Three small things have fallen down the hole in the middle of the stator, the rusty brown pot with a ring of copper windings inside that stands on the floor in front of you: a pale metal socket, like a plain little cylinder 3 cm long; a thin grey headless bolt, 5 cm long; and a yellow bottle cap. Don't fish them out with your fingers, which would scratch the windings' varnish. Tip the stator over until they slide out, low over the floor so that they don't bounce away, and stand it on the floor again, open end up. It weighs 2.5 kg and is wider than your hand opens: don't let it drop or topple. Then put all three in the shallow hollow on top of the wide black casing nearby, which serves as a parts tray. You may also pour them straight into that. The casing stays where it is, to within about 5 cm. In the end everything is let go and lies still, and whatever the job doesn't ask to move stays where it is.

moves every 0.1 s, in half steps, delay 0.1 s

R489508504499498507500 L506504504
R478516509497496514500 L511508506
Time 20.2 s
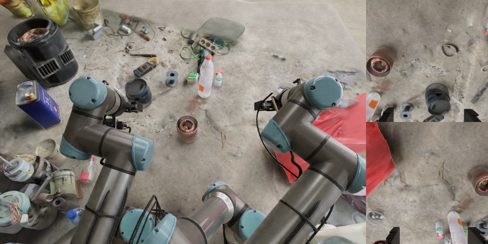C559 R581662360502588548400502502088 L447667362501589546400501501088

R445534518493492535500 L528518517500498500500
R416550527489490554500 L544526528
R379556536484488578500 L566542540500494500500
R351556543481490596500 L586554552503494501500
R337542546477494609487 L605570563503492501500
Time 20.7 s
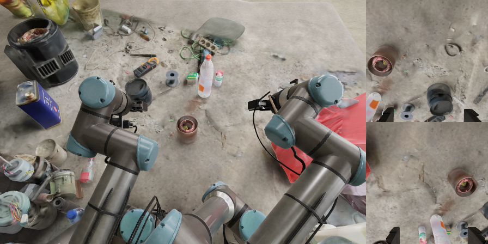C559 R571668363482588544402481498088 L452670365501589545400501499088

R334526548474498616487 L620584572503492501500
R342504553471506620477 L628594578503490501493
R355486558469512620477 L633602578503490501493
R376470567464520620474 L633610578503490501484
R395460577462526619480 L632614576503490501484
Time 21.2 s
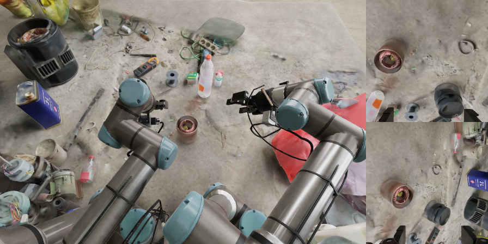C559 R545671371430563533435424506069 L471684377498588547400500494084

R422456590458532614475 L630620575502490499479
R444456600452538612479 L627624574502488499482
R468464614448544607475 L624630571502488499478
R490474625442548603479 L618634569503488501481
R512496636438554596475 L615640566503488501478
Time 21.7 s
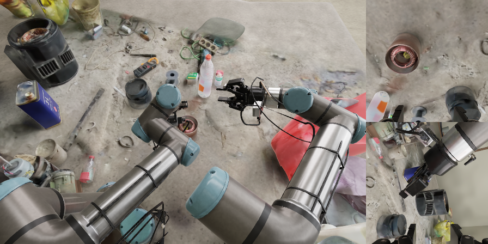C559 R535665383410526536485406531046 L488701387495588547401500489064

R529516641433556592479 L611644565503490501481
R546548645426560584475 L607648562503490501478
R557572645422562579479 L602652560503490501482
R567608639416564570475 L596656556503488501479
R573636632412564566479 L593658553503488501482
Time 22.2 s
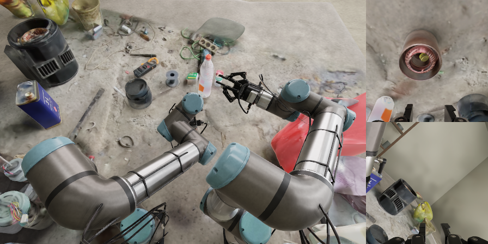C559 R539668404419500558540428557020 L505722397492588548401500483041

R574672614407564557483 L585654550503488501486
R573698600402562550487 L579648546502490499489
R564706573404556541493 L565630538502492499495
R556708548410550534500 L554614532502494499500
R541672527425538524500 L540586525
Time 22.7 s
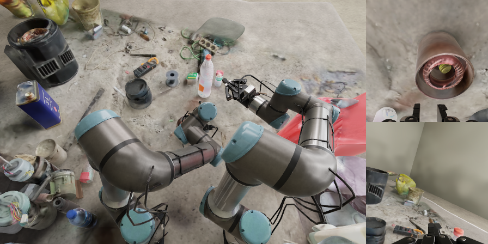C559 R550696422442515580578480560000 L518747405489587548403500478024

R530638511442528517500 L531564518
R519590505463518509500 L520540511
R512554502478510505500 L514524507
R506530500488506503500 L508512503
R503514501494502502500 L505504502
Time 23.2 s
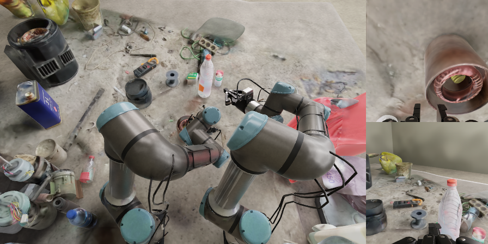C559 R554712424450531581585499553000 L521755407488587548403500477024

R502508499 L503502503
R500504500
hold
hold
hold
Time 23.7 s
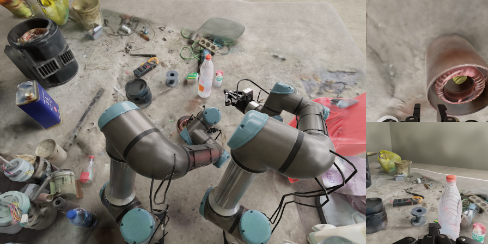C559 R554713424450532581585500553000 L522755407488587548403500477024

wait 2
L499502503
L498506505
L495516515
L493526525
L492542529
L492556529
L494562522
L495564515
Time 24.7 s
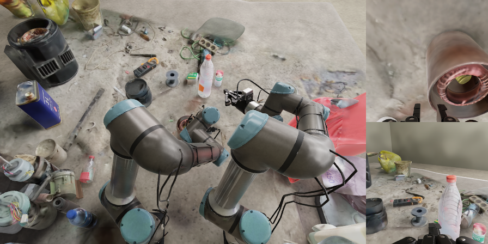C559 R554713424450532581585500552000 L521759411488587548403500477024

L497562508500498500495
L497558503500498500495
L496556501500498500492
L495552498
L495544498500500500495
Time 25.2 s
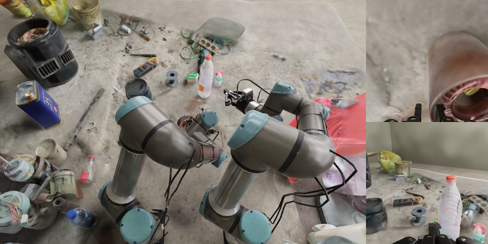C559 R554713424450532581585500552000 L521769412488587549403500476020

L495536498
L497524497
L497516499
L497510499
L497506499
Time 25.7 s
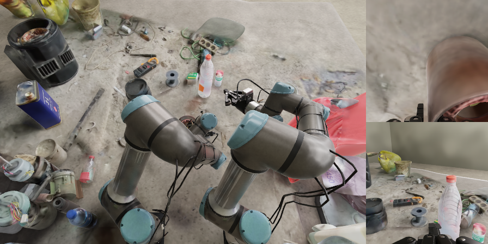C559 R554713424450532581585500552000 L521773412488587549403500476017

L497504499
hold
hold
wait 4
L500498500500500500484
L500498500500500500484
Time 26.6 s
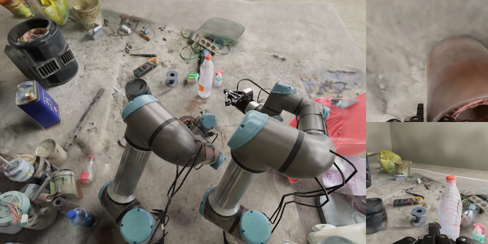C559 R554713424450532581585500552000 L520774412488587548403500476017

L500498500500500500484
hold
L499496498501500497491
L497494499500500496491
L490486497502500488491
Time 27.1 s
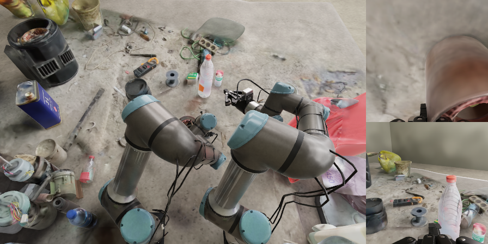C559 R554713424450532581585500552000 L520774412488587548403500476009

L485480495504498483491
L474470495507498474491
L465462493510498466491
L458456491511500459492
L451450490514500454491
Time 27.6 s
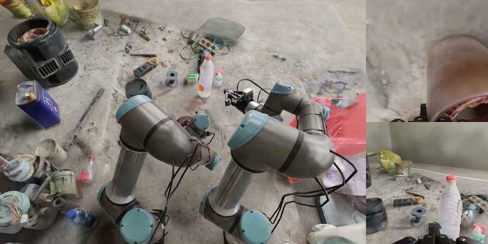C559 R554713424450532581585500552000 L517770411499586550404513476009

L448448489513500452492
L445446488515500451492
L445448488513500452491
L445448488515500453491
L446450489514500454491
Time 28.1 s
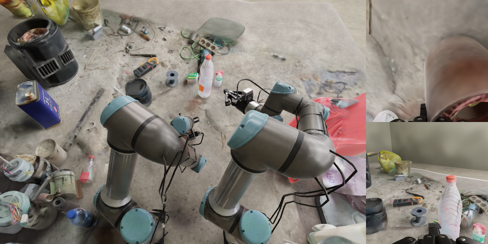C559 R554713424450532581585500552000 L509765409517582555409535477009

L449452491514500455491
L451458492513500458491
L454464493512500461491
L457460494511500463491
L457454496512498465491
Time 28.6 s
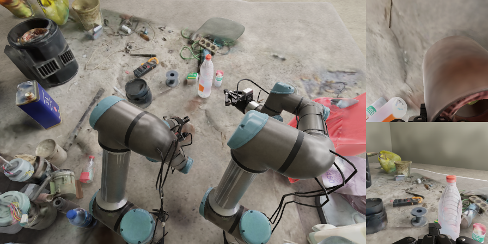C559 R554713424450532581585500552000 L501760407535573559419555479009

L461436501510498470491
L468422506510496477491
L469402519508494482491
L472384531508492484491
L466372550507488486491
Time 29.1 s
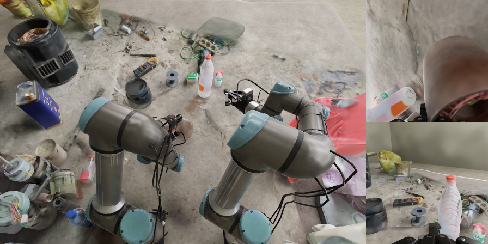C559 R554713424450532581585500552000 L495750407543565562429567480009

L462360565506486487491
L450354589506484489491
R498500501 L442348608506482489491
R480508508501500502500 L431354629506480489491
R462516518502498506500 L425360645508480488491
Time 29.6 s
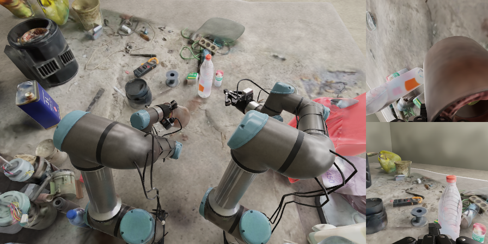C559 R554713424450531581585500552000 L489733417542562566434571476009

R425532533503498512500 L419372658508478488491
R393546545505496517500 L415382668508478488492
R364556557507494523500 L415400668507478491492
R343564566507492527500 L416416666507480491492
R330566571508492529500 L421430657508480493492
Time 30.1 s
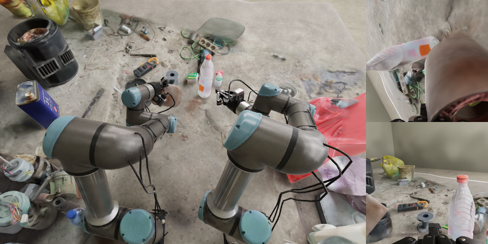C559 R542718429447527581584505554000 L477716440538558572441575471009

R323568574508492529500 L424442649508482493492
R320566577508492529500 L430450641506482493492
R318566578508492531500 L434458635506484493492
R317562581510492530500 L437464627506484493492
R318562582510490530500 L439468622506484493492
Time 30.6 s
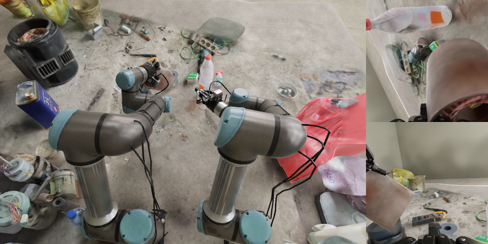C559 R516728440440515579580515558000 L466709462532555577446578467009

R318560582508490531500 L441472616506484493492
R318558584509490533500 L444476611508486493492
R318556584509490533500 L446478606508486493492
R321554585509492533500 L446480602509486494492
R322550587509492533500 L448484595509486494492
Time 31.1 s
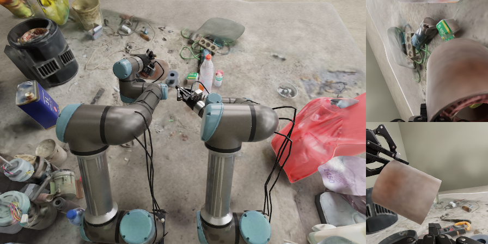C559 R489737453435501576574525563000 L457708479528553580452580464009

R322548589509492533500 L450484589509486494492
R328542591509490533500 L453488582508486493492
R330538592509490533500 L456488574508486493492
R348528587509492529500 L462490561510486492492
R361522584509492527500 L466490550510488492492
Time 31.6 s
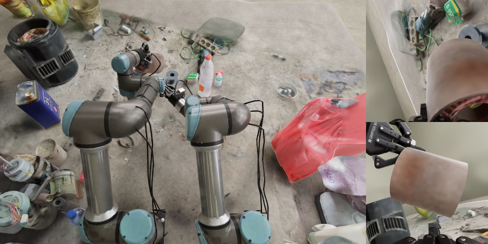C559 R463744467433486573566533567000 L450708492524550583457582463009

R386512574506494521500 L473490535510490494492
R406506566504496516500 L477486524512492493492
R432500551502498510500 L484484515510494494492
R451498539500498506500 L488484507509496494492
R469498525 L493482505507496495492
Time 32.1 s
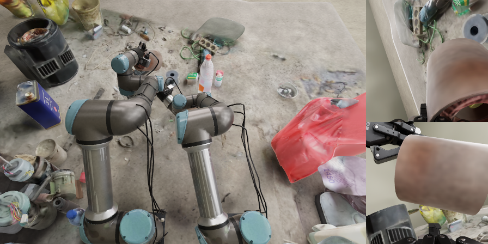C559 R446745478433477570560538570000 L446709496521547586462585463009

R482500514 L497480503507498497492
R490500508 L499480503506498498492
R495502504 L499482503
L499484503
L501484502
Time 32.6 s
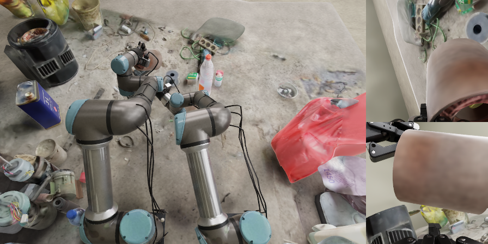C559 R443745480433476570560538571000 L445709497521545587464586464009

L501486502
L501488502
L500490500
L500490500
L500492500
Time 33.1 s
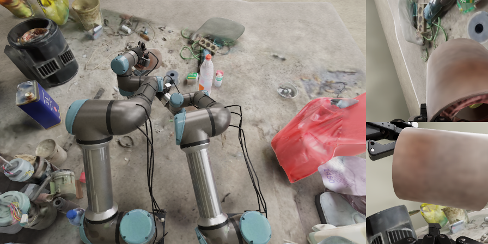C559 R443745481433476570560539570000 L445708497520544587464586465009

L500494500
L500494500
L500496500
L500496500
R498500501502500499500 L499496498
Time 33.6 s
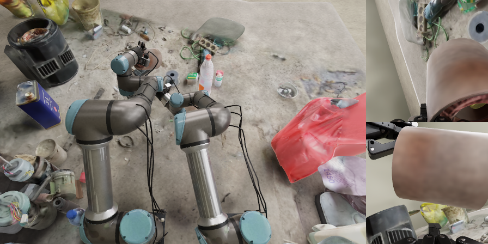C559 R443745481433476570560538570000 L445707497520544588464586465009

R499500503503502497500 L499496498504500499492
R490498513505502496500 L496496495505500496492
R483496522506502493500 L493498494506500493492
R469492536508502493500 L490502491504500490491
R459490549508502493500 L488506492504500490491
R449486560509504490500 L485510491504498488491
R441484567509504490500 L485512491503498486491
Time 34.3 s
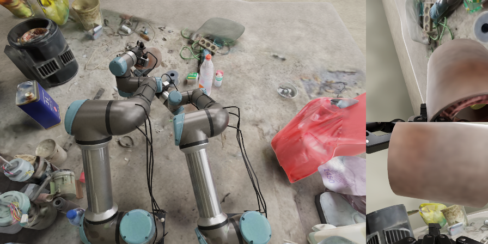C559 R440745485433476570562534571000 L444706496522540589467589468009

R450486563511504489500 L483512490504496483491
R458490556512504487500 L480512489504496479491
R476494542512504487500 L478514487504496477491
R490498530514506486500 L478514487504496477491
R500502522514506486500 L476516488503496475490
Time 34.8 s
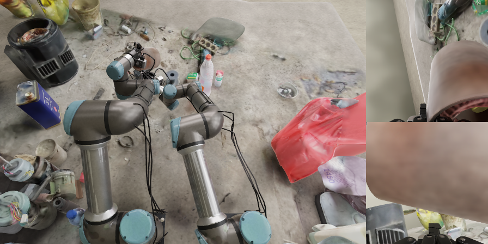C559 R433743493433476570565526571000 L442706495524535591476592470010

R507504517514506486500 L476516488503496475490
R510504515514506486500 L478518487503496475490
R514504514514504486500 L478518487502496473490
R514502514514504486500 L478520487502496473490
R513502512514504486500 L478520489502496473490
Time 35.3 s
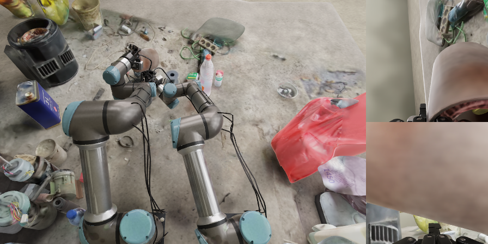C559 R433743496433476570569516571000 L438707493526530592489595472011

R513502512514504486500 L477520490500496474490
R513502512514506486500 L477520490500496474490
R513502512514506486500 L478522489500496474490
R513502512514506486500 L478522489502498473490
R515502511513506484500 L478524489501498471490
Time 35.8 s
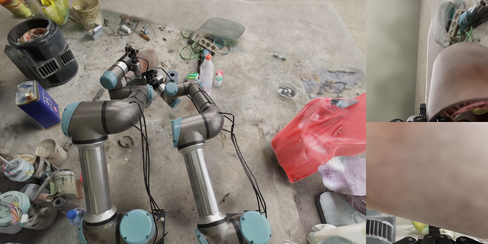C559 R435743498433475570571505570000 L435708491528525593503596473011

R515502511513506484500 L477524490501498471490
R515502511515506483500 L477524490502498469490
R516502513517506482500 L477524490502500469490
R516500513517506482500 L477526490504500468490
R516498513519506482500 L474530489504500466490
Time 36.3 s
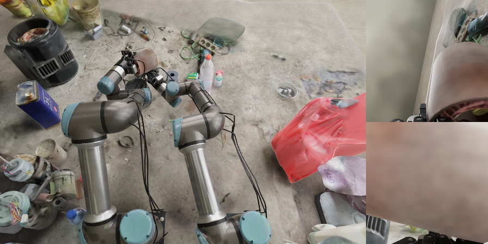C559 R437743499433476570573494568000 L432711490530519593518595475011

R516498513518506480500 L474532489504502466490
R516496513520506479500 L476534488505502465490
R516496513520506479500 L476536488506502467490
R516494513521508478500 L478538487508502467490
R516492513521508478500 L478540487511502468490
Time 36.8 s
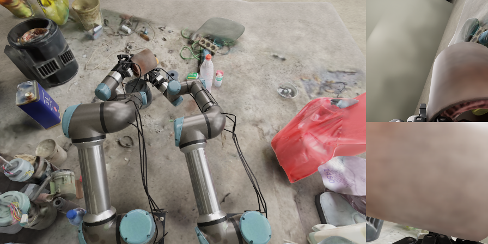C559 R439744501433476570574479564000 L428714488533509594534592479011

R516490513521508478500 L480542487513502467490
R516490513523508478500 L480542487513502469490
R516488513523508478500 L481544486516502470490
R516488513523508478500 L482546488517502472490
R515486511523508478500 L484546487517502474490
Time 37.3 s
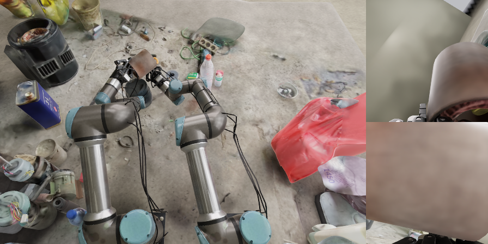C559 R441743502433476570573464558000 L425718486535496594549586486011

R515484511523508478500 L484548487519502473490
R515482509523508478500 L484548487520500475490
R515482509523508478500 L487550488520500475490
R512480508525508477500 L487550488520500475490
R512476508525508477500 L487550490520500475490
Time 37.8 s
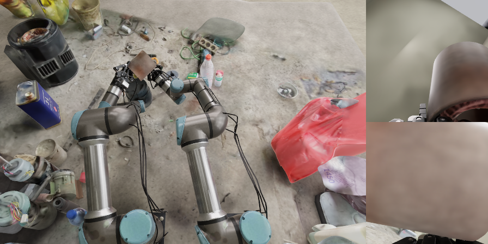C559 R443743504433477570570449550000 L423722484534480592560580495010

R512474508525508477500 L488550492520500475490
R511472506523508478500 L489550494518500475490
R509470507523508478500 L491550495518500475490
R506460504520506481500 L491536495515500479490
R503452501519506482500 L493524494513500480490
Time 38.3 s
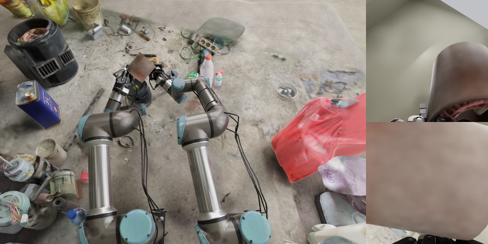C559 R445742505433477571564434539000 L421727483530464588570571505010

R500450500516504487500 L494516496509500485490
R499452498513502490500 L497512497506500489490
R499462498509502494500 L498512501501500493490
R499468498506500498500 L501514502
R499474498 L501516502
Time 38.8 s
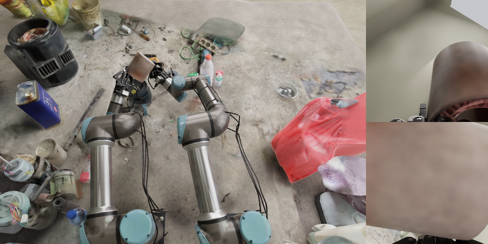C559 R446738505433477571561428534000 L420727482527457586575566509010

R498478501 L501518504
R498480501 L501518504
R498480501 L501518504
R498480501 L501518504
R498480501 L501518504
R498484501 L502520506
R499488503 L502522506494500500490
R502500506500498504500 L505526507491500504490
R504514509496498506500 L506532509490500506490
R502520510492496512500 L509526511483502511490
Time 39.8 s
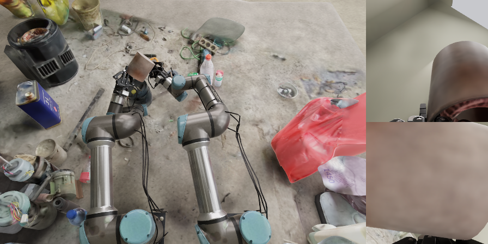C559 R446738505433477570561429534000 L420727482527457586575566509010

R501518508487494516500 L509512511480502515490
R499512507484494519500 L509498511477502518490
R495506504481492523500 L509488511474500521490
R494504502479492523500 L509482511473500524490
R494502500478492526500 L509478511472500526490
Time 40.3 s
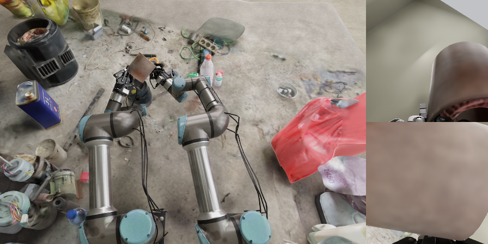C559 R446741506433477570565437541000 L421727483531467589569572503010

R491502499478490526500 L512476513472500526490
R491502499476490527500 L512476513472500526490
R491502499476490527500 L514476514472500526490
R491502499476490527500 L514476514472500526490
R492504497476492527500 L517476515473500528490
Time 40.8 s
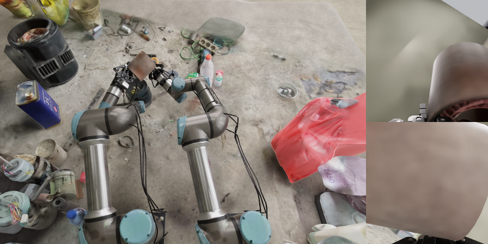C559 R445743506433476570571451551000 L423722485534483593558581493010

R492504497476492527500 L519476514473498530490
R492506497476492525500 L521476515476498531490
R492506497476492525500 L520476513477498533490
R491508495476490525500 L523478514479498534490
R491508495476490525500 L523476514482498535490
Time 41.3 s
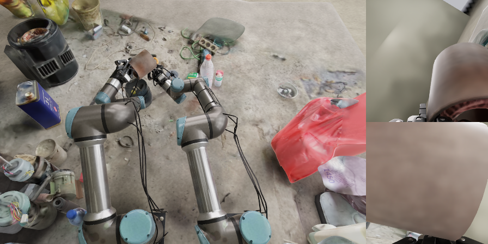C559 R444743505433476570574468559000 L426717487535500594545588483010

R491508495476490525500 L525476514483498537490
R491508493476492527500 L527476513486498540490
R491508493476492527500 L529478514487498542490
R490510491476492527500 L531478513489500543490
R487510490474490526500 L536480514490500545490
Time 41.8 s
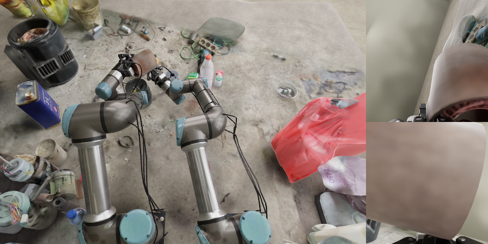C559 R442744504433476570574486566000 L429713489532514594527594477011

R487510490474490526500 L536480514493502546490
R484510487474490526500 L538480515493504548490
R483510485474490528500 L541482516494504550490
R482506483473490528500 L544484517492506551490
R480504482473490530500 L544486519491508551490
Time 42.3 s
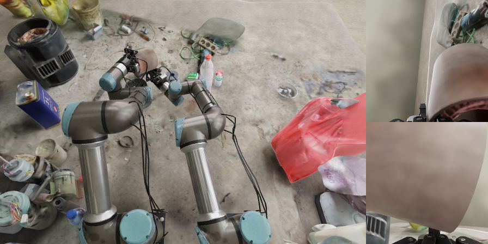C559 R440747502433476570571507570000 L435709492528525593500597474011

R488500475472490531500 L544488519491508551490
R494496470472490531500 L545492521488510550490
R516500455476492525500 L540492518489508543490
R537504442480492521500 L533494517491508536490
R549508435485494517500 L527496513492506527490
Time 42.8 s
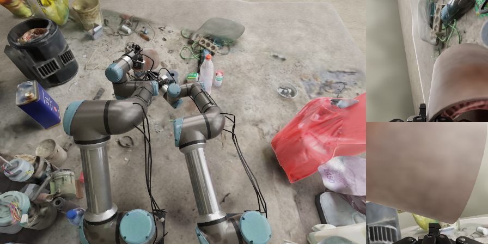C559 R439748498433476570565526571000 L441707494524535590477593470011

R557510434488496513500 L522498511493504520490
R555508439490496513500 L516500508493502516490
R549506446491496510500 L514500507493502514490
R536502460493498509500 L511500506494502511490
R525498471494498507500 L509502507493502509490
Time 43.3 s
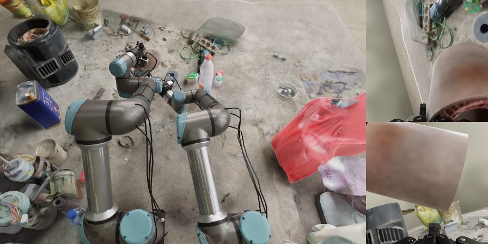C559 R447750489433476570562535571000 L444707496522541589467588467010

R515496483496498506500 L506502504496502506490
R509494490 L505502502
R505494496
R504494499
R503494501
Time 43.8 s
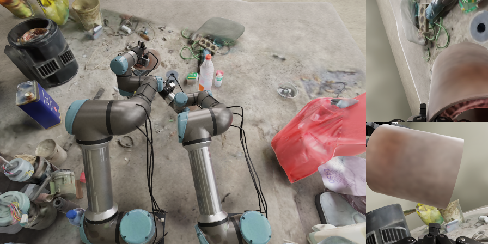C559 R449751486433476570560538570000 L445707497521543588464587466010

R503494501
R503494501
R500494500
R500496500
hold
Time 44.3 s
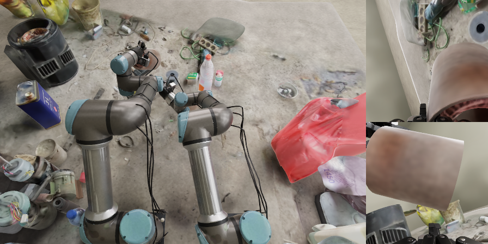C559 R449750486433476570560538571000 L445707497521543588463587466010

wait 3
R505504496 L501500502
R509504490 L501498502498500501490
R523506478499500498500 L505498502
R537506468499502496500 L507498501497502503490
R558502451498502490500 L513496495495504504490
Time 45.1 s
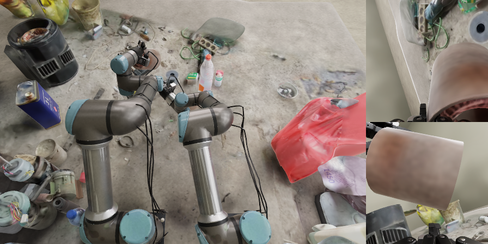C559 R450750485433476570560538570000 L445707497521544587463586466010

R577498439497504486500 L518494486496506506490
R601488425494506481500 L526492472496510506490
R620480413493506477500 L531494459495512504490
R642470402493508473500 L537498442495514504490
R656462396492508469500 L542500429495514504490
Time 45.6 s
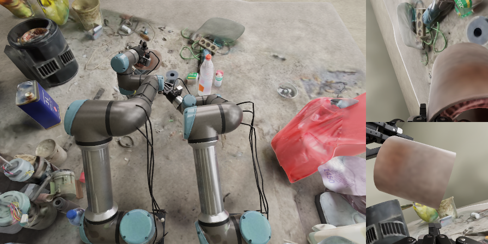C559 R465749474433484572565534568000 L449705494524546586460585465010

R666454392491510467500 L546502417495514504490
R669448391490510465500 L549502409497514503490
R672444392490510465500 L553504401497516503490
R675440393489510468500 L555506396499516503490
R675436395489510468500 L557510391497516503490
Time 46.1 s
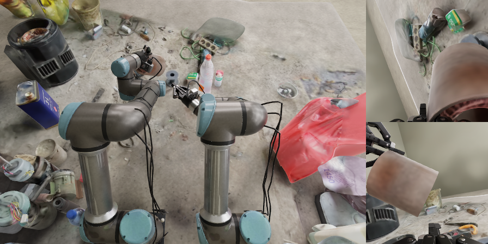C559 R488742460435498576573526563000 L455705482528548583456583467010

R676434396489508468500 L558514386498516505490
R674430397489508468500 L562518380498516505490
R675428399492508469500 L561522374500516504490
R673426400492508469500 L565530368499518503490
R674424402492508469500 L569536360499518503490
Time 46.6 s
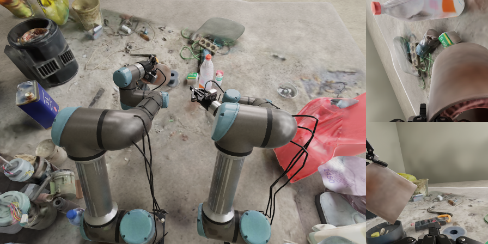C559 R514732445440513579579516558000 L464707465534550580451582470010

R673422404492508469500 L573548350497518503490
R673420404490508470500 L578556341498520505490
R659424412491508473500 L581572333498520505490
R646428419492508475500 L584584330498522505490
R616440436494506481500 L583600331498522505490
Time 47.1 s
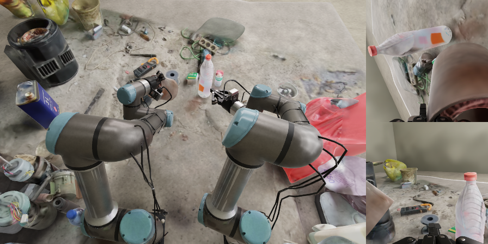C559 R540720431446526580584506554000 L475714443541551576447581474010

R590452451496504484500 L580614336498522505490
R559468470498502490500 L574628347498520505490
R534480482498502494500 L568638358498520505490
R518490491 L559644379496518506490
R509494496 L551644395496516506490
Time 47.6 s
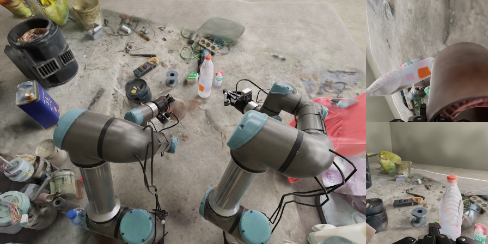C559 R553714424450531581585501552000 L487731420547553570442579479010

R504498499 L542634418498514505490
L534626435498512505490
L525606451498510505490
L517590463498506505490
L511574474499506503490
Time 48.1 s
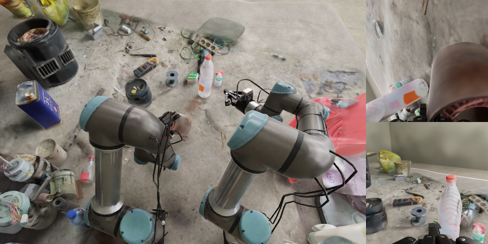C559 R554713424450532581585501552000 L494749408551555566439577483010

L506562483499506503490
L502550488
L501540491
L500530496
L499524496
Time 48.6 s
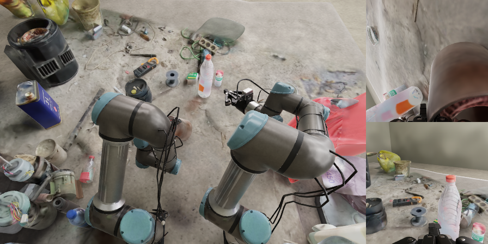C559 R554713424451532581585500552000 L495758406552556565438577484010

L499518496
L499516496
L499512496
L499510496
L499508496
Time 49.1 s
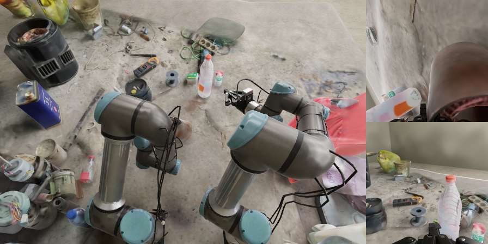C559 R554713424451532581585500552000 L495760406552556565438577485010

L499506496
L499506496
L499506496
L499506496
L499506496
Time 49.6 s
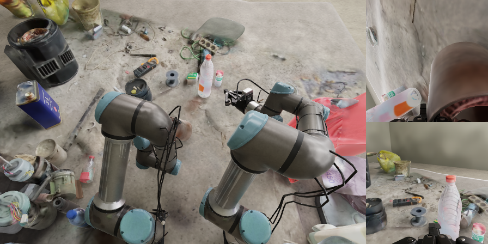C559 R554713424451532581585500552000 L495760406552555565438577485010

L499506496
L499506498
R500500500500500500540 L512504502496500510491
R502500499500500500540 L526502505495500519491
R502500499500500500540 L538504508491500532491
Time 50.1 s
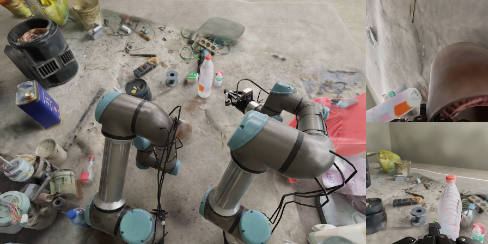C559 R554713424451532581585500552000 L495760406552556565437576485010

R502500499500500500540 L546506512490500539491
R502500499500500500540 L553510513488500544491
R502500499500500500540 L557512514487500548491
R500500500500500500540 L560516515487500553491
R500500500500500500540 L562520514486500555491
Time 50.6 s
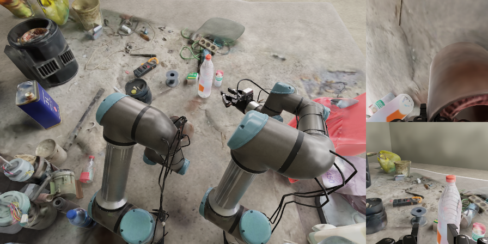C559 R554713424450532581585501552043 L502761408539568562423561481010

R500500500500500500540 L564524515485500558491
R500500500500500500530 L564526515485500560491
R500500500500500500516 L562528514485500560491
R500500500500500500508 L559530513486500557491
R500500500500500500505 L555530512488500555491
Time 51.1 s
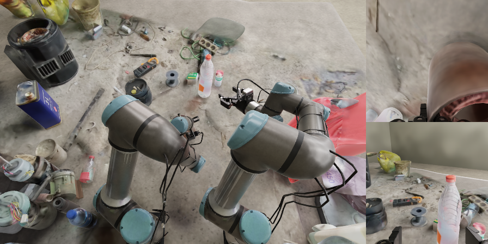C559 R554713424450532581585501552087 L513766410514582555408531477009

L550530512488500550492
R502500499 L543526511490500545492
R502498499 L539524510490500541492
R502498499 L529518508493500531492
R499498498 L523514508495500524492
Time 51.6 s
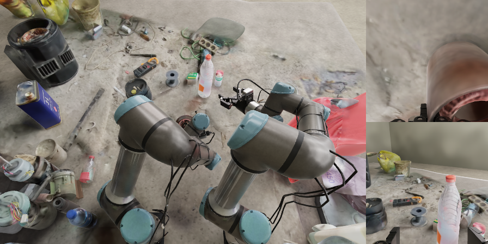C559 R554713423450532581585501552088 L519771411495587550403508476009

R500498500 L515508505497500514492
R500498500 L510504503499500509492
L507502501500500504514
L504500500499500503509
R500498500 L504496500501500502509
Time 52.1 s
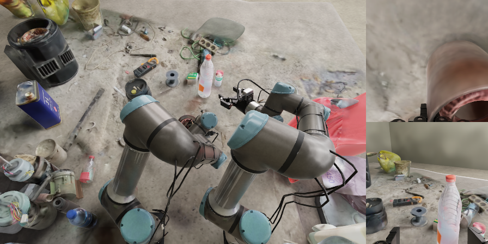C559 R554713423450532581585501552088 L521772412488587549403500475009

R500498500 L504492500500500500509
R502500499 L504472500500500500505
R502500499 L503452501
L504420500
L503396501
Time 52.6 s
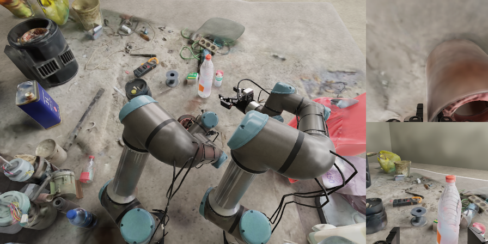C559 R554713423450532581585500552088 L521769412487587548403500475017

R499500498 L503374497
L505358491
L507354484500500500507
L506352478500500500507
L508370477500500500540
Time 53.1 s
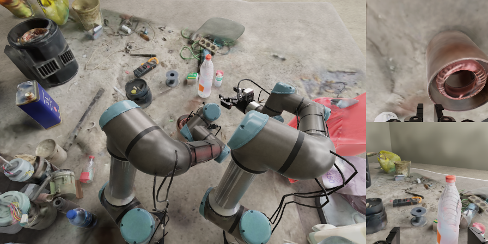C559 R554713423450532581585500552088 L521752411488587548403500475017

L507386475502500499540
L505414481502500499540
L505436485502500499540
L504458490500500500540
L502474495500500500538
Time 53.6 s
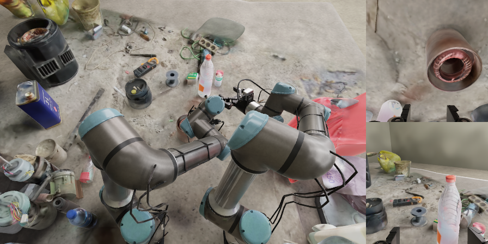C559 R554713423450532581585501552088 L522737408488587548403500475055

L503484497500500500528
L502490499500500500525
L502492499500500500517
L503494501502500499505
L503494501
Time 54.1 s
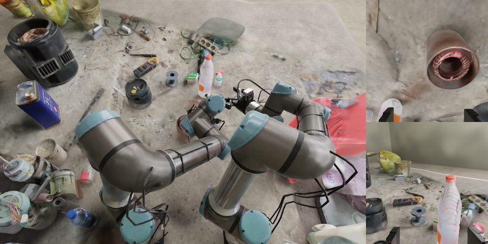C559 R554713423450532581585501552088 L522735407487587548403499475088

L503496501
hold
hold
hold
hold
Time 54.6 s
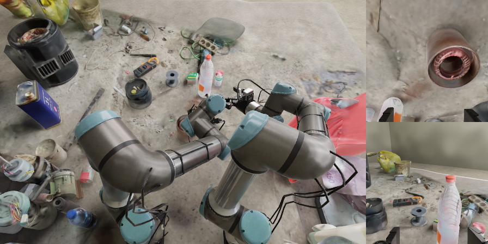C559 R554713423450532581585501552088 L523734407488586549403500475088

hold
hold
hold
hold
hold
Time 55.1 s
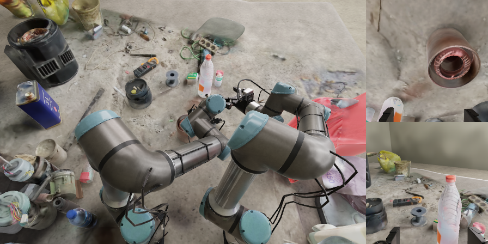C559 R554713423450532581585501552088 L523734407488586549403500475088

hold
hold
hold
hold
hold
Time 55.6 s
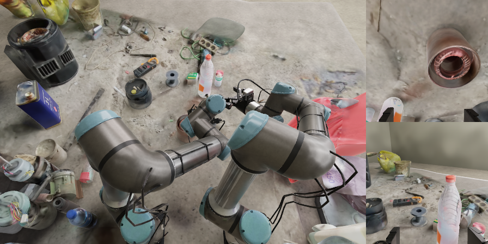C559 R554713423450532581585501552088 L523734407488586549403500475088

hold
hold
hold
hold
hold
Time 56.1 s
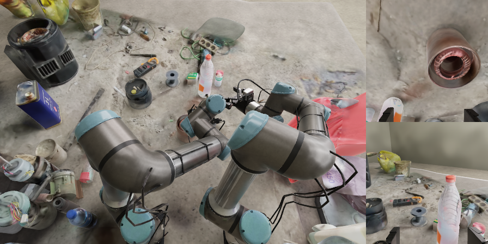C559 R554713423450532581585501552088 L523734407488586549403500475088

done
